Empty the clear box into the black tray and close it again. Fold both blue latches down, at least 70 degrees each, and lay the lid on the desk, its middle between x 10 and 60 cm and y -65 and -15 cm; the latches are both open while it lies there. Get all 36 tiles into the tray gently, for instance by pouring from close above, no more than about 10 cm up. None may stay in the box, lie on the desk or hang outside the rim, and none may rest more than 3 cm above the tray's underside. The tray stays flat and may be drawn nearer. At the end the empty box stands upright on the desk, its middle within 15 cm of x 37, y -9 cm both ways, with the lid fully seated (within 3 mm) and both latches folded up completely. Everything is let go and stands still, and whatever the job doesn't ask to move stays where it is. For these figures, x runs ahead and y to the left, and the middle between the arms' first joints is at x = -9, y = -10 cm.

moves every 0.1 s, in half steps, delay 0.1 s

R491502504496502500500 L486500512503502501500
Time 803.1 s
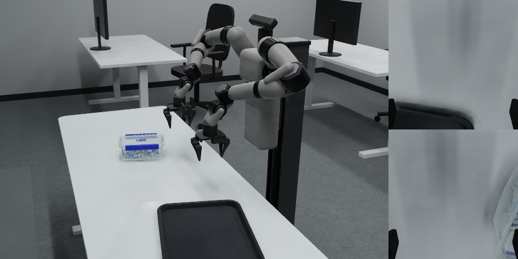C520 R481680744500600500406500466089e513592814 L514681659502600501594498535089e580593625

R485504510492504497500 L474502526507502501500
R468506522488506496488 L452504541512504502488
R460512529485508495488 L446510552515506500488
R446514537478510494481e522476513 L426510573522508502481e428536509
R438514540473510492488e520478511 L412510587525510503488e419544518
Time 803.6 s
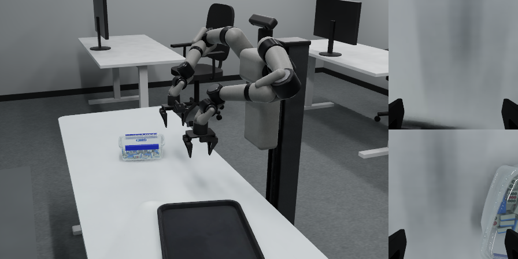C520 R475680745503599487406499467074e515590816 L502682667499600509595498533074e572599625

R428508546474512493481 L396504589525512507481
R430506539472512494488 L396502594525512507488
R438516540471512492481 L406512592525510503481
R440520539473512492488 L407514596527512502488
R438516538473512492481 L404510595526512505481
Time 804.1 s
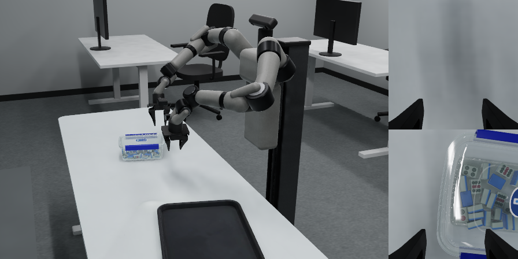C520 R457681754506592461403496476042e517590818 L476683687494595530597498525042e552612633

R441516535472510490488 L404506593524512506488
R443516529470508489481 L404508595526512505481
R443518529470508489487 L404508595526512505487
R452518526475508491488 L420506584521512504487
R463520519477506492495 L434504576519510503495
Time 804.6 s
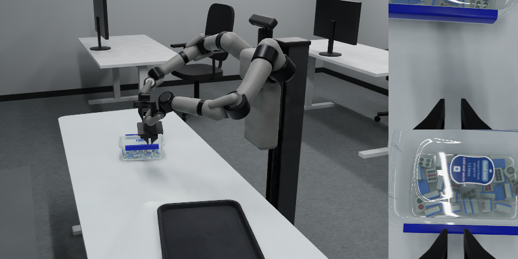C520 R439682762507578438401496485011e512600817 L449684707491587549598500517010e535624648

R476516510482502492491 L451502556513508501492
R482514509489502494495 L467504541509506501500
R494508502494502496500 L488504524504506500500
R500504500 L502504510
R503504501 L505504502
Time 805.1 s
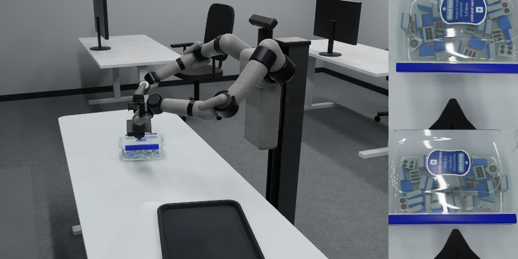C520 R433684765508571430401498488000e508608814 L439684718491582557599501513000e527627660

R504506500 L506506500
R503506501 L506506498
R503504501 L506506498
L504504500
L502504499
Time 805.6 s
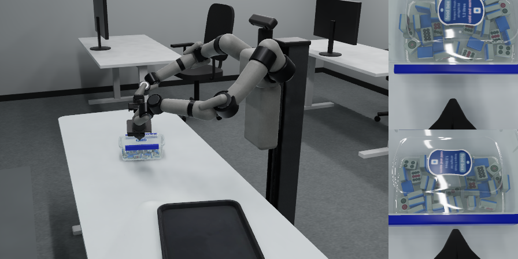C520 R433684765508571430401499488000e508608814 L439684718492582557599501513000e527627660

hold
hold
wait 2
R501502493 L500502511
R505506485 L501504519
R508514473 L501508534
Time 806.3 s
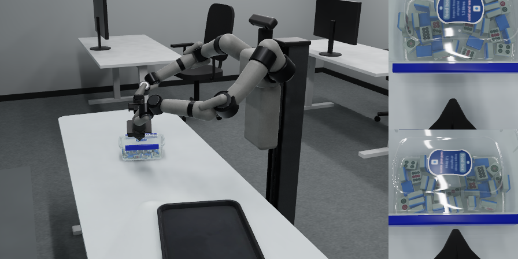C520 R433684764508570429401499488000e508608814 L439685719493582557599500512000e527627660

R513518462 L500512543
R518528454 L500518554
R517530450 L499522561
R513536462 L500528548
R510538477 L499534529
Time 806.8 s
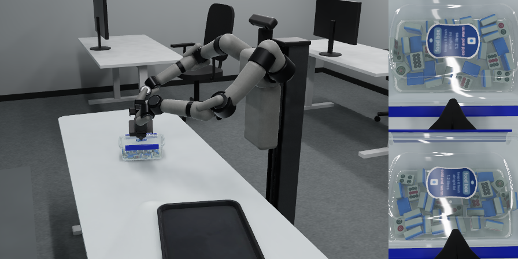C520 R435689756507570429401498488000e508610813 L440689730493582557599500512000e525629666

R507536491 L497532510
R502530499 L499528503
R501518502 L497512499
R500510500 L498504494
R503510501 L501504487
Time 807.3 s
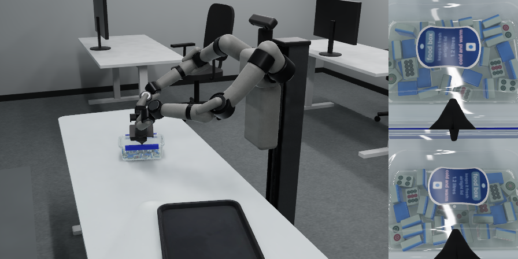C520 R436694754508570429401499488000e507614811 L440694732493582557599500512000e524631670

R503510501 L500502485
R503510501 L500502478
R503510501 L501502476
R503508501 L502502473
R501508504 L503504471
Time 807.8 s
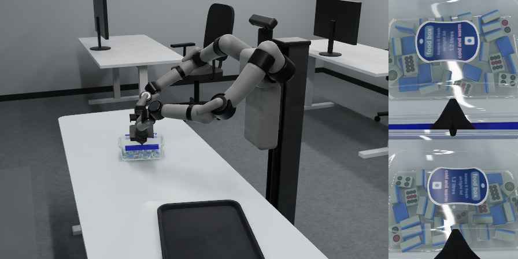C520 R436694753508570429401498487000e507614811 L440694730493581558599501511000e525631668

R501506504 L503502471
R504506505 L503500469
R502506506 L503498464
R504506505 L503494464
R504506505 L500484478
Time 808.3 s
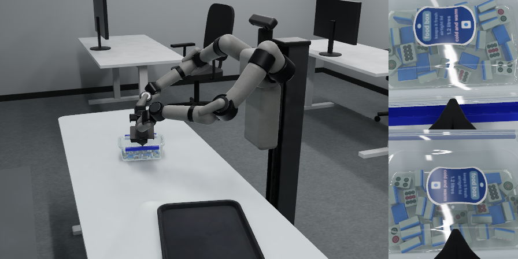C520 R436694753508570429401498487000e507614811 L441694725493582557599501511000e526631665

R503506503 L496468500
R502496506 L492470529
R503488507 L493480546
R502486510 L493502552
R501484508 L493522546
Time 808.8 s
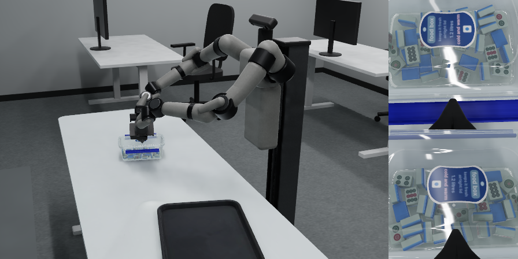C520 R436694754508570429401499488000e507614812 L441691728493582557599500512000e526630665

R498492501 L494530524
R497500499 L498528512
R497500503 L496514501
R496498510 L497508497
R498500516 L501508497
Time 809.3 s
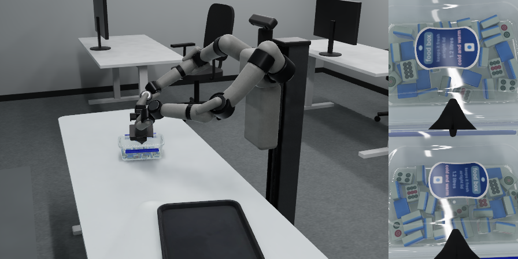C520 R436694755507570429401498488000e507614812 L440694733493581558599500511000e524631670

R497500519 L501508497
R498500522 L501506497
R499500524 L501506497
R500498526 L501506497
R497496531 L502506495
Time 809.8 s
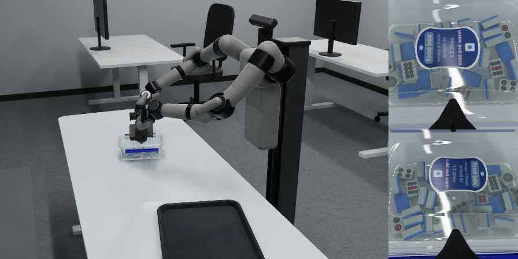C520 R435694758508569428401498487000e507614812 L439694733492581558599501512000e524631670

R497494536 L501506493
R494490539 L501506493
R500466526512500502514 L501488493
R509442507519500503506 L501470491
R520434464527496508507 L503456480512500502514
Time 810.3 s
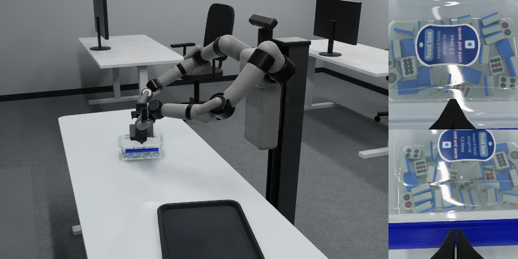C520 R438694765509574433401502488004e509611814 L440694732492582557599501512000e525632669

R519436445538496513500 L502448473525502503508
R531452444544496513508 L499450466532502504511
R533456443544496513507 L504460466533502506500
R533458442543496511509 L508464471535502505510
R530456436543496511507 L507462469535502505508
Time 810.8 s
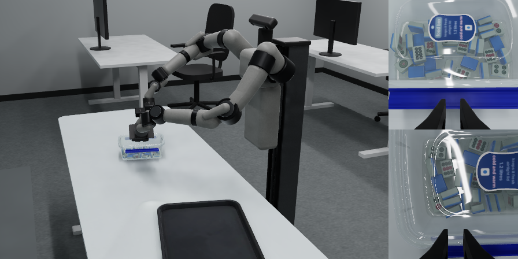C520 R447687757505595468401501489013e511596814 L441687722490569572599500514013e530634660

R531460432536494509508 L505462474528504506510
R530466436528492506505 L503462481525504507506
R522472452521494504505 L501464493520504507506
R516474459514496503500 L499468498517504506500
R510478470503496503500 L499472507510504504500
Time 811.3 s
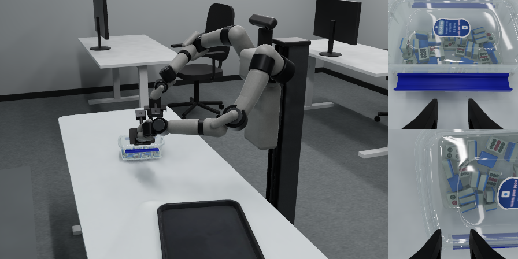C520 R454683749500600499401499489022e505595807 L442684714489553584599499514024e536638655

R504484479 L495476509506502504500
R503486486 L496478510
R502488488 L496478512
R501488487 L496480510
R501488487 L496478510
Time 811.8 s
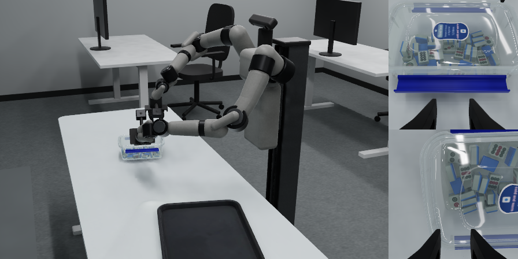C520 R455682747499600500401499488023e504595806 L442683714489551585599499514025e536639654

R500488489 L496482510
R501492493 L497486508
R501496497 L499492503
L499494503
L499496503
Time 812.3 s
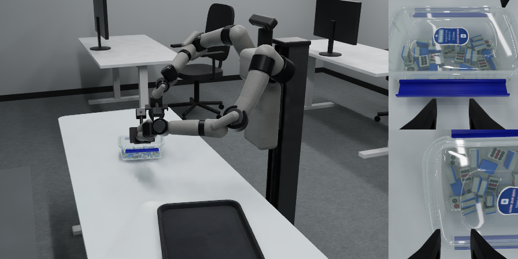C520 R455681746499600500401499487023e504594806 L442681714488550586599500513025e536639654

hold
hold
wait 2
R513516506500498500500
R526534511
R533546517501498497500
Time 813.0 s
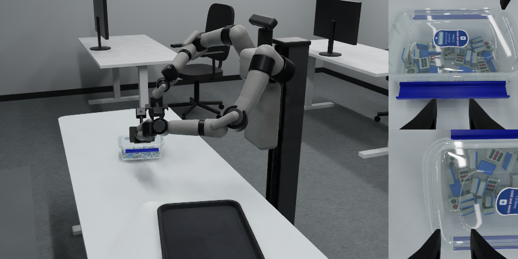C520 R456681745497600499401497486023e505594806 L442681715489550586599500513025e536639655

R538552519
R522544513
R513540506
R508534503
R503528503
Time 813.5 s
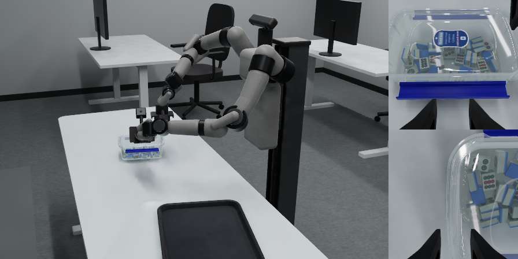C520 R462691748499600499401499485023e506598808 L442681715489550586599500513025e536639655

R499522503
R499518503
R499516503
R497516503
R499514503
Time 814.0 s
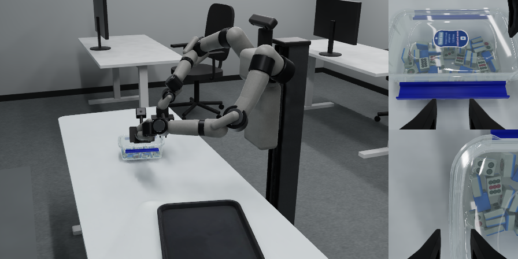C520 R462694748500600499401499485023e505600808 L442681715489550586599500513025e536639655

R498512501
R498510501501498502477
R497508503501498502477
R500506504503500501490
R500506504502500499494
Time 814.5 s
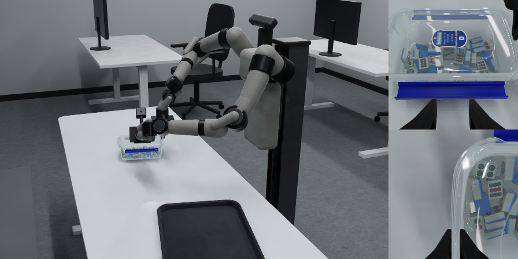C520 R462695748499600499401499485006e505601807 L442681715489550586599500513025e536639655

R500506504502500499494
R500506504502500499494
R500506504
R500506504
R500506504
R500506504
R501506504
R501506504
R501506504
R501506504
R501506504
R502506506
R501506504
R501506504
R502506506
R502500506 L503500501495504504500
R501494504 L503500503491508506500
R503484503 L503502503487512510500
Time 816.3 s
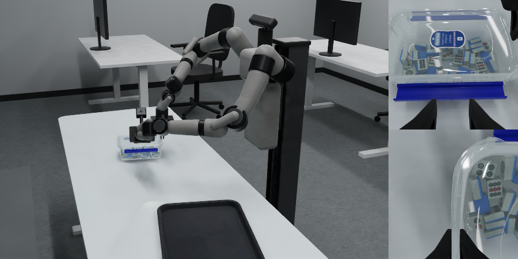C520 R461695748499600499401499484006e505600807 L442681715489550586599501512025e536639655

R505476502 L504502505482514514500
R500460515 L507504506477518518500
R497448525 L507504508474522521500
R487464574 L506498509473524524500
R484484610 L505498507471524525500
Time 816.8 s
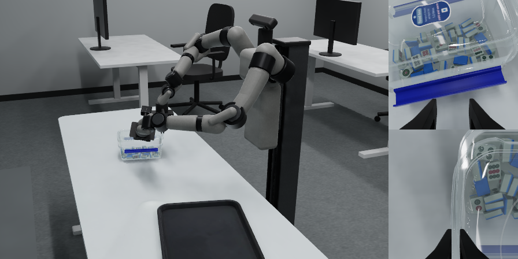C520 R461689752499600499401499483006e508595810 L444682717494564577598516494025e534635654

R481496641 L506498509471524525500
R479500646 L505498507474524526500
R480502637 L504500505474522526500
R478500632 L503502503473522524500
R481522607 L502498506473522524505
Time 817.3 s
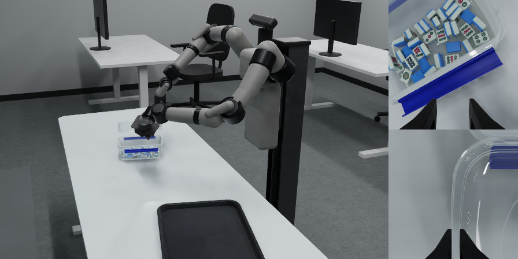C520 R457689783500600499401500483006e519587818 L446683719494580560589531467025e532630654

R487546585 L500496506474522526505
R494568539 L504496509474524526500
R496574506 L505500507474524526500
R494564485 L502498506474522526500
R495554487 L502498506473522524500
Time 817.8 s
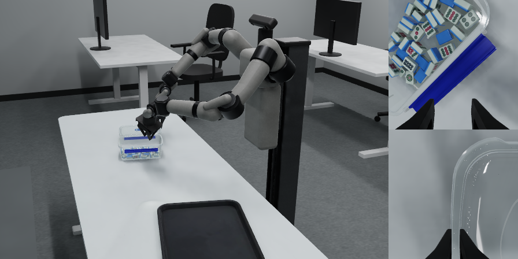C520 R455703799501600500401501485006e518591819 L448684721487590541572537442029e531625654

R491540495 L503496507473524524500
R490530496 L504496509474524526500
R491516493 L504496511476524525500
R493506492 L504498509476524525500
R496502495499500503514 L500498506474524526500
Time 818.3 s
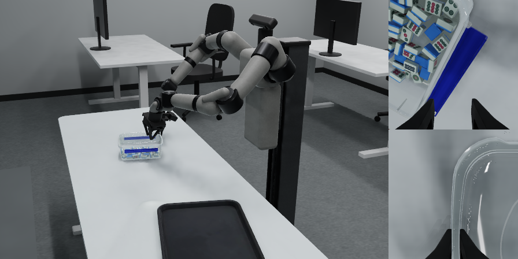C520 R455711798500600500401500485006e515598818 L450684723474594522550533420029e530620654

R496502495499500503513 L503498512474524526500
R494472496498500501510 L501500513475524523505
R491444495 L500500515475524523505
R464418491 L494502517476524525500
R438410491 L493508520476526525500
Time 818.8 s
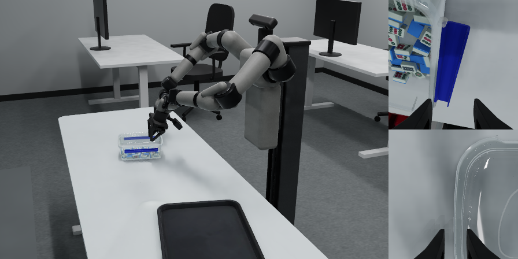C520 R454706798501600500401500484017e516595818 L450686724458591505526518405032e528617656

R432418486499500503506 L488516518485516517500
R437430489499500503506 L481520512495506509500
R458454487498500501505 L481518506
R469466487 L488516507499502503500
R484480492 L494508507
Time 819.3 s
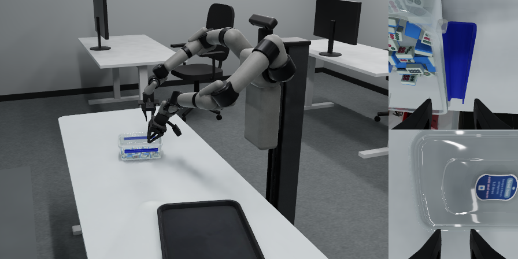C520 R441690797500600500401500485022e515591817 L447690727449586501515510402032e526616660

R491490495 L498502505
R494492496
R494494496
R494494496 L500504500
R495494498
R497496499
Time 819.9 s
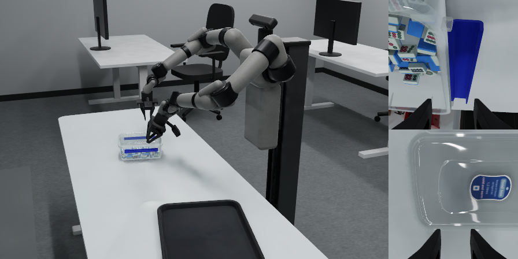C520 R440689796500600499401500485023e515591817 L446690727449586501515510402032e526617661

hold
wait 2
L492514507500500500494
L485526517500498500494
L484528515502500499495
L483522511
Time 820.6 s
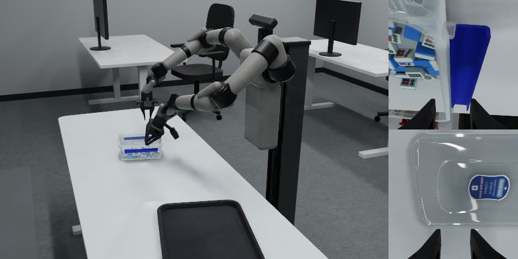C520 R440689796500600499401500485023e515591817 L444694729449586500515510402027e525619663

L486516502
L489514500
L491506506
L493504505
L497500503500500500474
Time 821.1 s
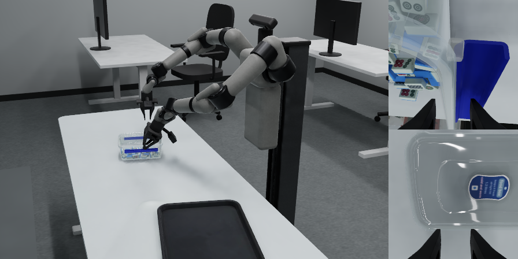C520 R440689796500600499401500485023e515591817 L442698729449586501514510402026e524621667

L498498501500498500474
L497498499500498500488
L498496501500500500494
L498496501500500500494
L498496501500498500494
L498484501
L498470501
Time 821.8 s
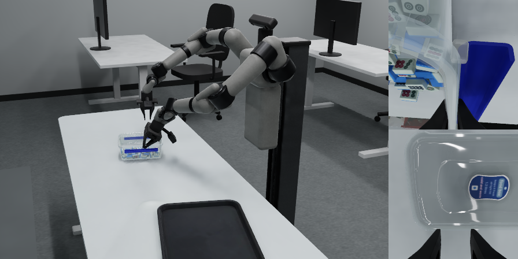C520 R440689796500600499401500485023e515591817 L442699729449586501515510402007e524621667

L499456503
L494444502
L493448505
L494462502
L496480501
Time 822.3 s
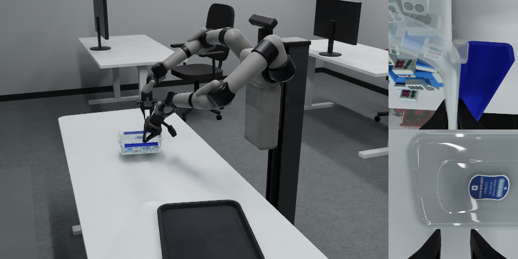C520 R440689796500600499401500485023e515591817 L442691729450586500515509402007e524617665

L497486503
L498488505
L498488505
L498488505
L498488505
L497490503
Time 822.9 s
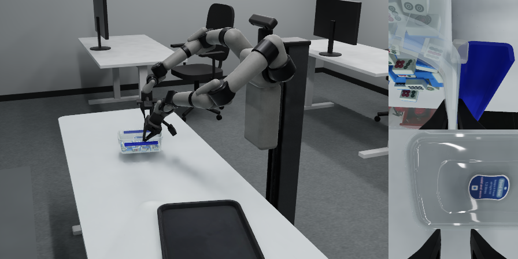C520 R440689796500600499401500485023e515591817 L442690729450586500515509402007e524617665

L498494501
hold
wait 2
L506498487500494500494
L512496471500486500494
L521494451500474500494
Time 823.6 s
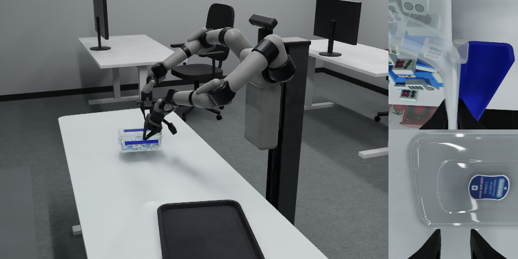C520 R440689796500600499401500485023e515591817 L443688729449586500517510402007e524616663

L528496430500466500494
L538496412498454501494
L541494399497448499494
L543494398499446498494
L542494401500446500494
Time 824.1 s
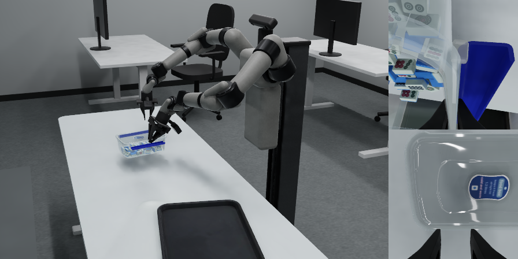C520 R440689796500600499401500485023e515591817 L451685710453586482551510415007e531615652

L541496404500444500494
L541498408499446498494
L539498411499446498494
L536498412500446500494
L531496412502446499494e508470488
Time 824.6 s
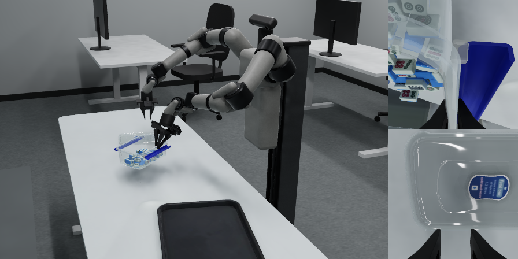C520 R440689796500600499401499485023e515591817 L461683687468587462586510449007e538614644

L528496413504448499494e505462491
L517484409506448500494
L511478405509446501494
L515482403514448498494
L519490408521450498494e526472474
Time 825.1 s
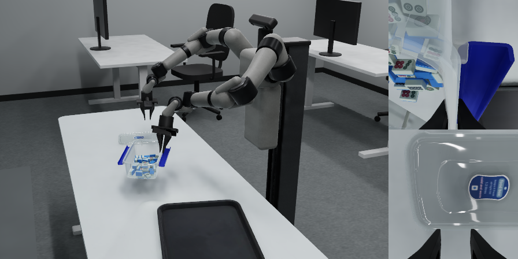C520 R440689796500600499401499485023e515591817 L466679667488591460599510494007e541608640

L521492412524450501494e532470472
L512482407522452506494
L502478404522452513494
L515492408525452509494
L523502417527454508494e546508471
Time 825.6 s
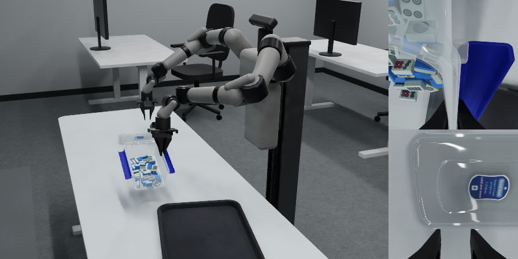C520 R440689796500600499401499485023e515591817 L469673647497598480592510537007e550605633

L521504418526456511494e549510472
L515500414524456516494
L512498411521456520494
L520510416521456520494
L522518420521456520494
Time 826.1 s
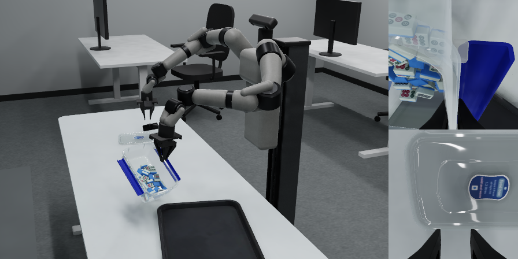C520 R440689796500600499401499485023e515591817 L471671627485599502569509572007e562610626

L519520419519456520494
L517520420517454521494
L515524420513454521494
L514528421513456521494
L511528431509462518494
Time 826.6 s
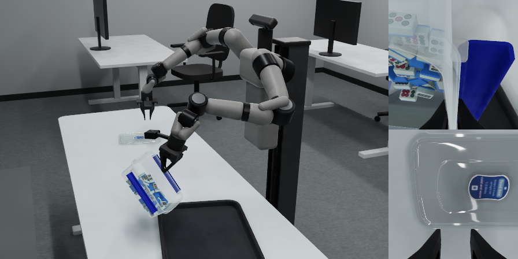C520 R440689796500600499401499485023e515591817 L473671606461592507533507594007e572622624

L507530441506466515494
L506526461504474511494
L503518471504480509494
L502512484503490503494
L503508492e499498498
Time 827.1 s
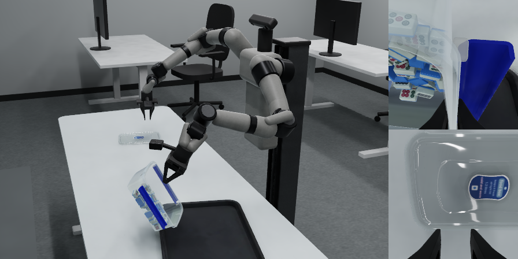C520 R440689796500600499401499485023e515591817 L474675595450586501509504599007e574634627

L503504497
L500500494
L500498489
L501498491
L501500493
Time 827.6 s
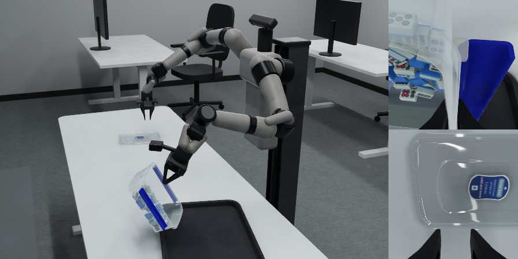C520 R440689796500600499401499485023e515591817 L473675595450586503509502600007e573634627

L500500496
hold
hold
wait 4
L506502498500500506494
L510504498501500513494
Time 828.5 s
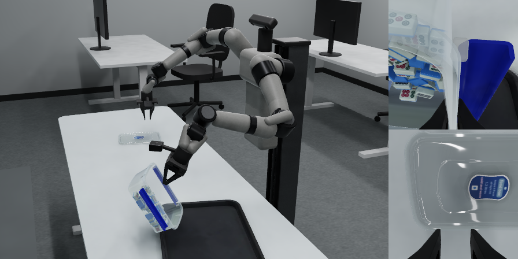C520 R440689796500600499401499485023e515591817 L474675594449586501509504600007e575634628

L520510501504500520494
L523518510508502525494
L533530508510502530494
L540534508510502537494
L544532513514502540494
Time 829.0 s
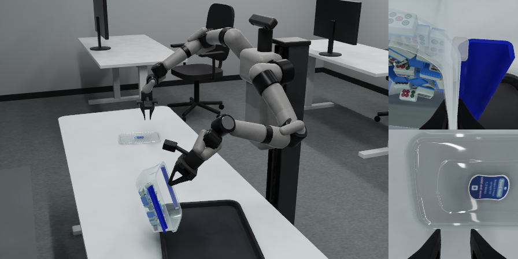C520 R440689796500600499401499485023e515591817 L479674590430572501507505600007e586645633

L545526514514502540494
L538518515514504540494
L536514514511504539494
L538516508512502534494
L542518502512502530494
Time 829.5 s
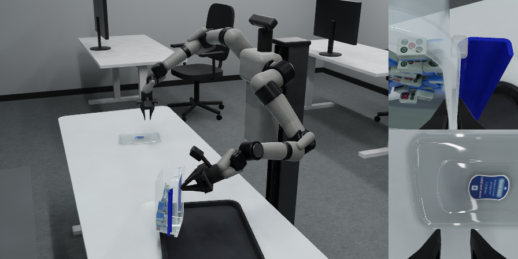C520 R440689796500600499401499485023e515591817 L488677590410543505506502600007e597660648

L546514501510502526494
L548510502509502522494
L558512500507502519494
L566512499507502517494
L572514497509500516494
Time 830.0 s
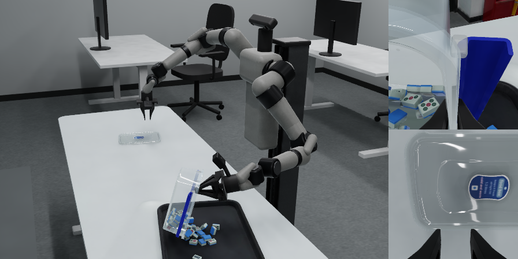C520 R440689796500600499401499485023e515591817 L500678588403523507507499600007e602665657

L575518498509500516494
L575520498508502514494
L575518498509502511494
L573516499508502510494
L573514499506502510494
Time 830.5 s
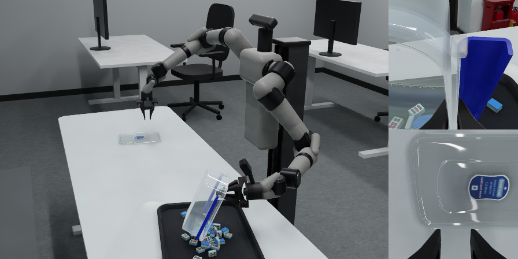C520 R440689796500600499401499485023e515591817 L518679585401511508507498600007e606667663

L570514498505502507494
L566514497506500504494
L556512499505500502494
L546508503
L528498506
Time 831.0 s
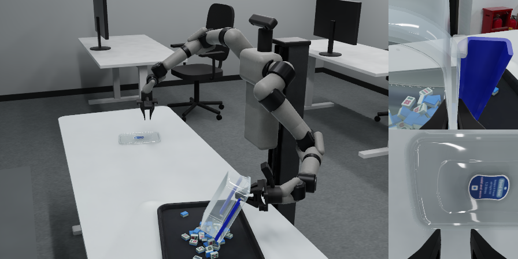C520 R440689796500600499401499485023e515591817 L532680582400506507507498600007e609666665

L516486508503502497494
L506492510506504498494
L502498510
L503506507
L503506507
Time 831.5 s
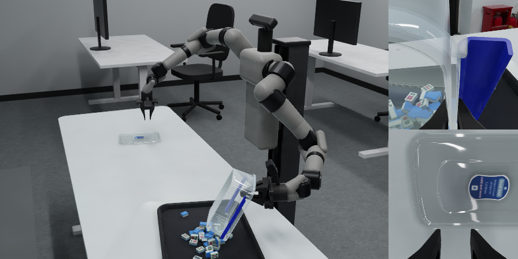C520 R440689796500600499401499485023e515591817 L535678582401507507507498600007e611666666

L504506509
L502506506
L501504504
L503502503
L501502502
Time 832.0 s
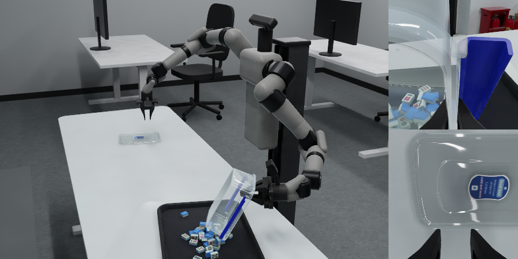C520 R440689796500600499401499485023e515591817 L535678583401506508508496600007e611666666

L501502502
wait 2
R505508502 L493498516493504499494
R512516504 L488496529487508499494
R522526506 L481492549476514499494
R533536508 L478494563470516499494
R544550508 L470492581462522498494
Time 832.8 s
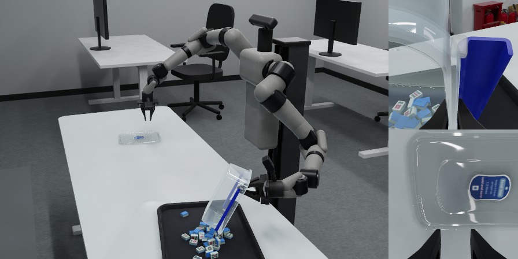C520 R441691796498600499401498484023e515591817 L532676589401508514515507599007e613666668

R547554509 L466494591457526496494
R549558510 L464492592454528497494
R550556512 L464494588452528498494
R538554508 L463500584454528497494
R526552505 L460502583454528497494e492508512
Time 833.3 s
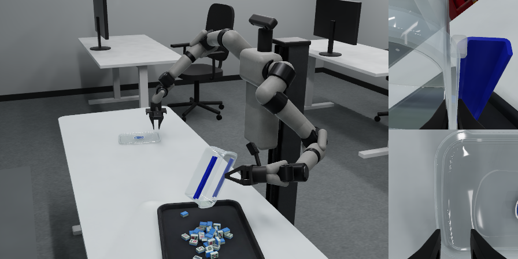C520 R451703798499600499401499484023e516594818 L523675611407520531537542583007e615667673

R512538502 L460506578454528497494e489510509
R506530500 L460506577452528500494
R503520501 L456504572453528502494
R501516502 L453502571453528502494
R501514502 L453502566453528502494
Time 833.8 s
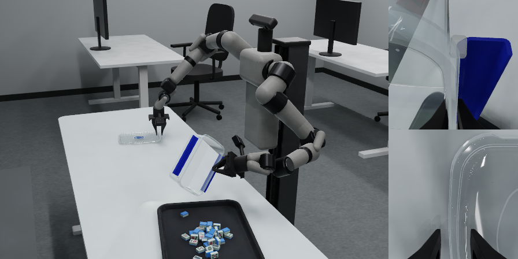C520 R454710799500600499401500485023e515598818 L514679632418539542556567549007e614668674

R500514500 L452500567451528502494
R500512500 L451500565451528502494
R499510498 L451498565453528502494
R502508499500498500477 L450496563453528502494
R502508499500498500477 L450496563451530502494
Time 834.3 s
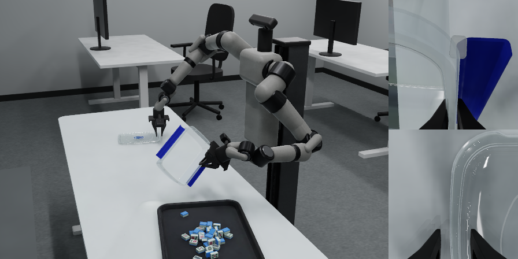C520 R453712799499600499401499485017e515599818 L503682649430558542565576503007e609669671

R504508500500500500490 L449496561451530502494e460510486
R504508500500500500495 L449496560454530503494e454510486
R504508499500500500495 L449498560453528502494
R504508500500500500495 L450500557453528502494
R504506500 L450500557453528502494
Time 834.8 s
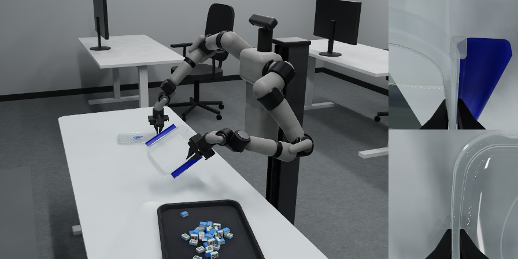C520 R453712799499600499401498485006e515599818 L491685666442575531561566456007e600671667

R504506500 L451504554453528502494
R504494500 L451504554451530502494
R504480500 L451506550451528502494
R504462500 L450508548453528502494
R500444500 L451512545455526501494e431482474
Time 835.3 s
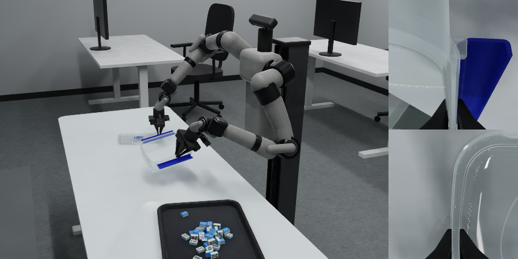C520 R454711799499600499401499484006e515597818 L480689682449585512545539420007e586670663

R494426502 L456510539455526501494e432474471
R498420505 L459510532453526502494
R499432507 L473520513470516501494
R498444505 L484524504490506502494
R501460504 L494524500e501496493
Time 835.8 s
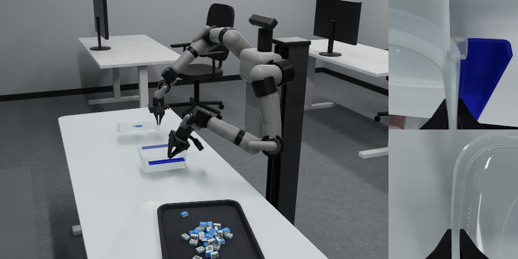C520 R453695799499600499401498484006e520588820 L472694691450587494528510404007e572667660

R503470501 L497524503e503494490
R503482503 L500514504
R503492501 L494506496
R503496501 L495502498501498502518
R503496501 L496502495501498502518
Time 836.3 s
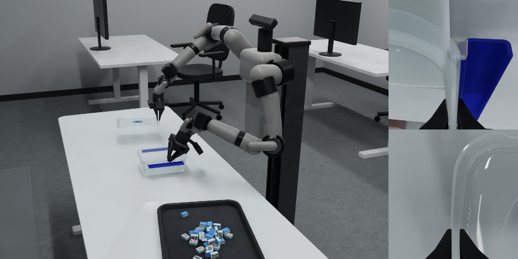C520 R453691799498600499401498484006e522585820 L471698692450586495527510404008e573666659

R503496501 L497502497500500500515
R502496499
R502496499
hold
hold
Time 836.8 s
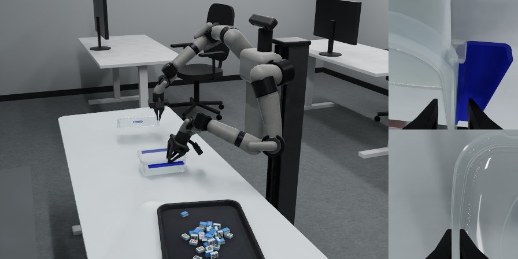C520 R453690799499600499401499484006e522585820 L471699692450586495527510404023e573666659

L499486498
L501472497
L500458496
L500450496e489478468
L500460496e490474463
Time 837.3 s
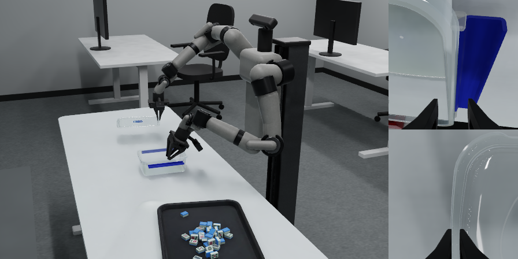C520 R453690799499600499401499484006e522585820 L471694691450587495528511405023e572665658

L500470494
L503486501
L501494502
hold
hold
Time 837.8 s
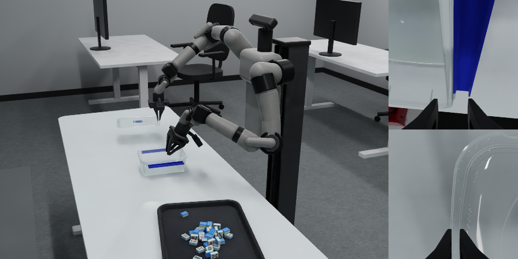C520 R453690799499600499401499484006e522585820 L471689690450586495528510404023e570662653

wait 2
R506500489 L504498499506496498500
R512500476 L504496494510492494500
R516498455500496500495 L503494486515486490500
R517496446 L503496481521482487500e499474466
R524496426499496503495 L505498474527476482508e499466455
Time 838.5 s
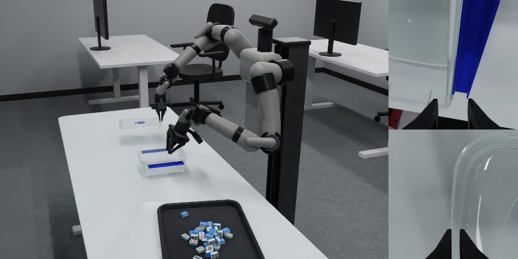C520 R457690794500600500401500484006e522585820 L472687690455589500535518408023e570661652

R528496413499494503495 L504496468530474479508
R530496404497492503495 L505494470534470478508
R526494405497492503495 L505494474534470478505e502466462
R527496407499494503495 L506498478533472476506e502456456
R528496404500494504495 L504498473532472477500
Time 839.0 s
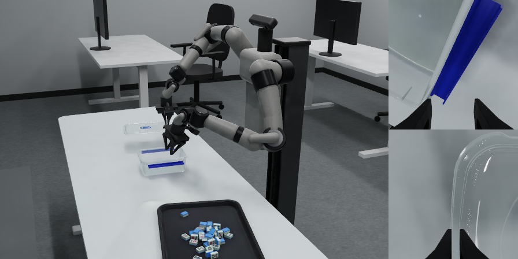C520 R466689773500600500402500482006e520586818 L473685684470594519560534428033e571655644

R529496402498492505495 L500494478535472479506
R529494402497492503495 L502496484536472477505e505472474
R528494404499494503495 L505500485535472475506e505466470
R529496402499494503495 L503498480532470478505
R533496400497492503495 L497494482533470480506
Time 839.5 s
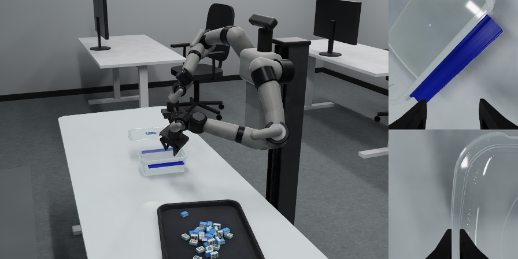C520 R474688751499600500402499479006e512593813 L474684680482589543582537457041e571648637

R535496400497492503495 L498496490537470479505e506486489
R538496401496492501495 L501504493538470476506e507484486
R537496399496492501495e452536433 L500502489534470478505
R537498403496494501495e456534429 L495496487533470480506
R527498412499494503495 L495498493535470479505
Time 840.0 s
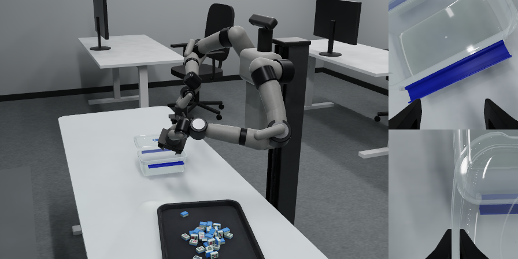C520 R485687729499600499403499474006e501603800 L474681678484574565596528491049e573647636

R518504426 L499506498538470476506e511504500
R518510432 L498502501538470476505e511502500
R510516455 L498502494529474480505
R506518472496498501495 L496502495526478485500
R497514486e497502486 L497506497519482488500
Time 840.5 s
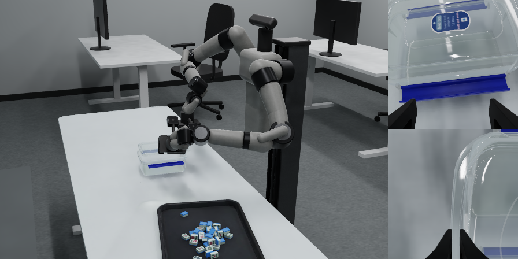C520 R490689714498600499404498471006e495611787 L473680678479556580598508520057e575648636

R494512490e495496487 L497506499513486490500
R496506489 L498502501507492497500
R493500488
R495500493
R495502493
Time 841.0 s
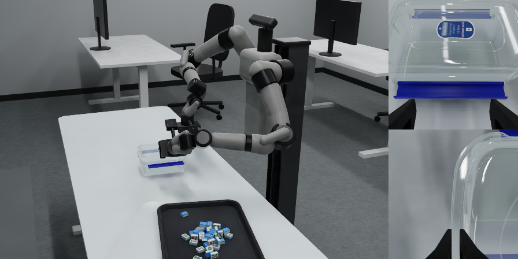C520 R490691714498600499404497472006e494612786 L473681677476551583596500527057e577650637

R497502493 L496498500
R497502493
R498502494
hold
hold
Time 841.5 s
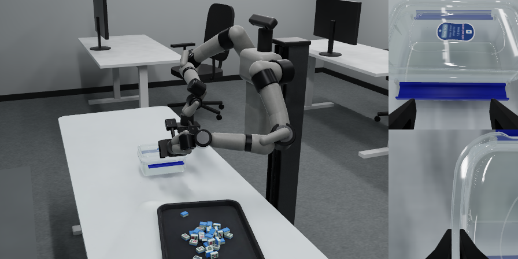C520 R490691713497600498404497472006e494611786 L473681677475550583596501528057e577650637

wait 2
R497502503
R493504505500498500495
R493506509
R490506513503498501495
R494504511e500478500
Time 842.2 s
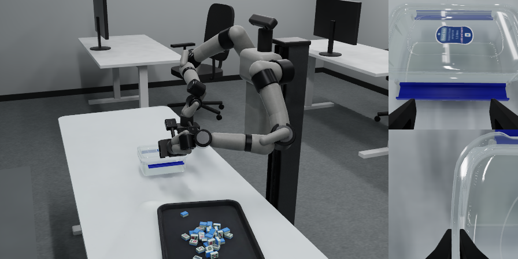C520 R489692712497600498405496470006e494611786 L473681677475550583596501528057e577650638

R497502508e499478498
R493500505
R494502502
R501508502
R501510502
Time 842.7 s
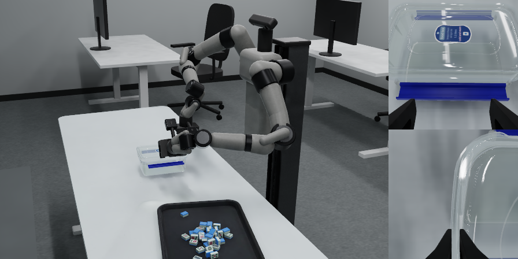C520 R488692714497600498405496470006e494608785 L473681677475550583596501528057e577650638

R501510502
R503512501
R501512502
R500510500e498492494
R500508500e498488494
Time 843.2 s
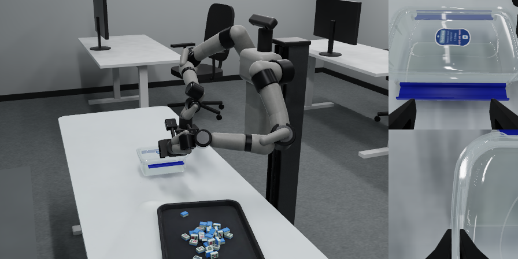C520 R488695714497600498405496470006e494609785 L473681677475550583596501528057e577650638

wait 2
R501502504
R501502504
R501502504
R501502504
R501502504
R501502504
hold
R501500502500500500514
R501500502500500500513
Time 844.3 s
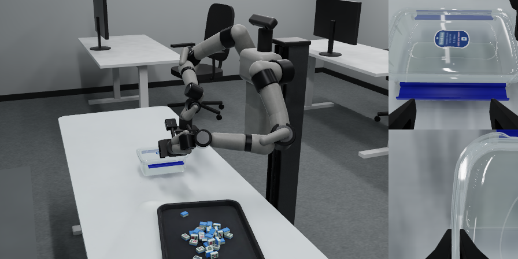C520 R488695713496600498405496470007e494608784 L473681677475550583596501528057e577650638

R503500501500500500510
hold
hold
hold
R491478506495500498500
R483454511488500496500
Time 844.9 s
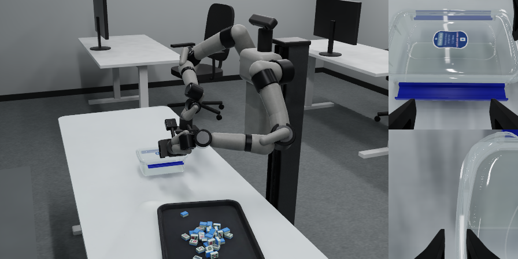C520 R488695714497600498405497469017e495607786 L473681677475550583596501528057e577650638

R453456528470500490511
R431468538455500486512
R415484562455504486515
R417490562455504486510
R433502553457502483513 L498516505497502499500
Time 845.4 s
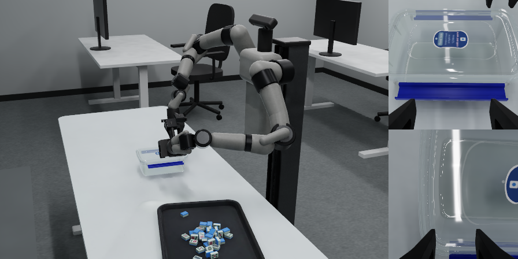C520 R476688721508593465405497469033e504597804 L473681677475550583596501528057e577650638

R440508544456502481509 L497534510
R444516533454502482513 L497542514496502500500
R448522527452500483510 L493538514496502500500
R463526519459500484511 L494534511496502500500
R471526509464500486507 L496530510496502500500
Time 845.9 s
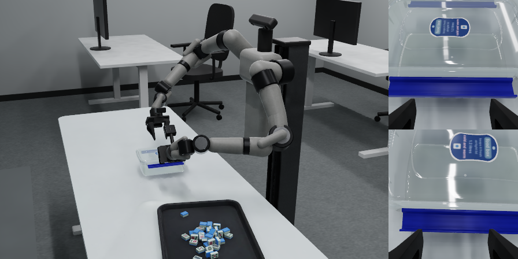C520 R460690731520570431404498471052e508604811 L472689680477552582596499528057e575652640

R484514493470498489507 L494518507
R485510495480498493500 L496514506
R493502492488498498500 L496504501
R494494491
R494490491
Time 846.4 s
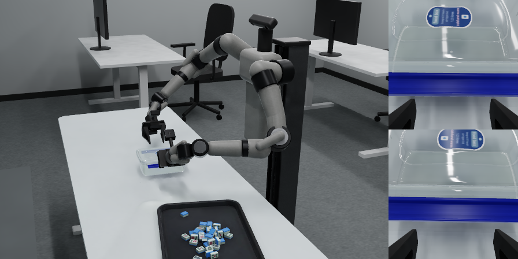C520 R456695732524555420404499471059e506615809 L472693681477553582596499527057e574653641

R493490492
R493490494
R495492493
R496494495
R499496496
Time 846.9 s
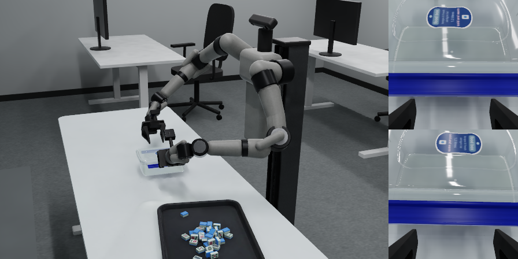C520 R456694731524554420404499470059e506616809 L471693681477553581596500527057e574653641

hold
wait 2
R500510500 L500510500
R500520500497502499500 L497518499
R503534501497504497500 L497532499504500500500
R509548501496504495500 L497538497507500501500
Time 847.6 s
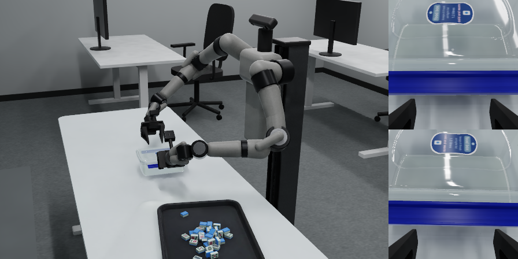C520 R455695731523553418404498472059e506618808 L471695681477553582596501527057e573654642

R510556492495502498500 L499548507506500500500
R511560480495500498500 L499554518506500498500
R515540472 L498538527
R514518471 L499518529
R507494484504500500500 L498494516497500499500
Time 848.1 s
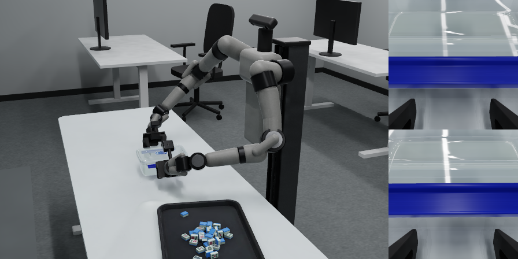C520 R457706728523549416404499473059e506627804 L470705684477550583596500527057e570657646

R501482491510500503500 L500482504493500499500
R501476497517500506500 L500476500486500497500
R500476500521500509500 L500476500478500494500
R499474498525500509500 L500474500474500493500
R497476499527500508500 L498472501474500493500
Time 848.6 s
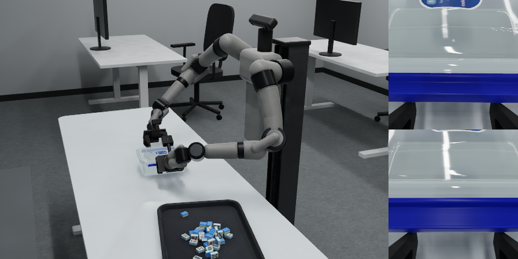C520 R458703727521560423404500473059e505619806 L470702685479561577596499527057e570655644

R499474492525498509500 L498476501474500493500
R499478492523498510500 L497480503476500494500
R503482490518500508500 L496482506483500496500
R503486490513500506500 L497486508488500498500
R504492488505500502500 L497492510495500498500
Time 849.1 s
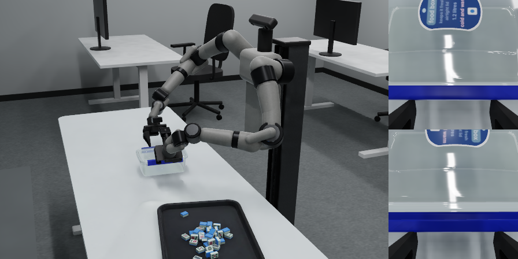C520 R458698725518575436404499473059e504610807 L469697687482575564596500526057e567650641

R506498489 L497492514
R510502487 L496496512
R510502483 L498496516
R512502482 L500498515
R513502484 L502496514
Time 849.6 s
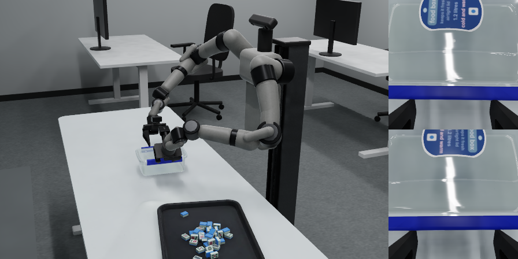C520 R457697725516576438403499474059e504609806 L468697688483577561596500527058e566649640

R510500494 L503496503
R508500503 L507496491
R502480521490498497500 L511476474512500504500e520486481
R495460536481498495500 L514454464521500504500e530486477
R490448545483500494500 L514448460519500503500
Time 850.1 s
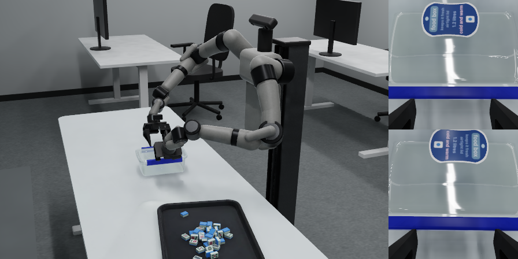C520 R458694725518572433404498472059e505608807 L468692685481573566596501527058e567648639

R489446541487502494500 L516446476518502501500
R495456526490502497500 L516456491513502501500
R496466517493502499500 L512470493509502501500
R502480506 L511486496506502498500
R503490501 L509496501
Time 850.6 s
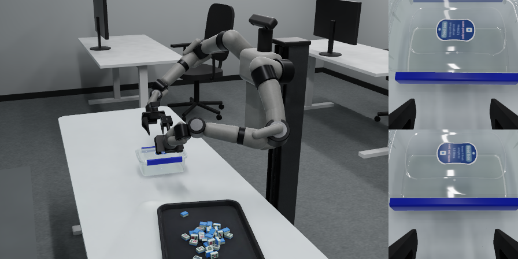C520 R456684732520564426403500474059e508603812 L470681679478565573596502527058e571646636

R504496499 L508500503
L508500503
L508500503
hold
hold
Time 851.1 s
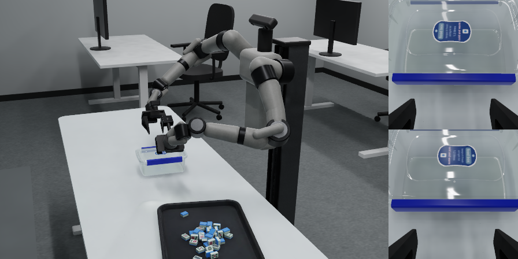C520 R456683732520564426404499474059e508603812 L471681680479564574596501526058e572646635

hold
hold
hold
hold
hold
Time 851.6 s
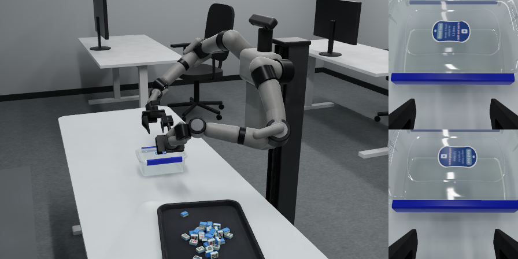C520 R456683732520564426404499473059e508603812 L471681680480564574596500526058e572646635

hold
hold
hold
hold
hold
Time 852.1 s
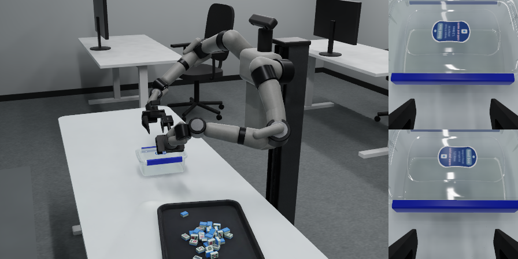C520 R456683732520564426404499473059e508603812 L471681680480564574597500526058e572646635

hold
hold
hold
hold
hold
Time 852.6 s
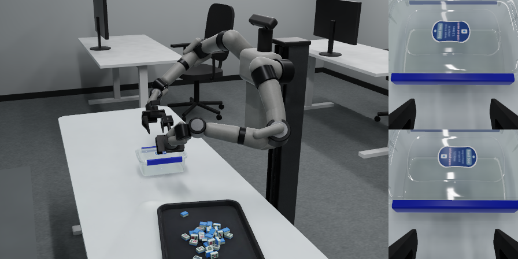C520 R456683732520564426404499473059e508603812 L471681680480564574597500526058e572646635

done
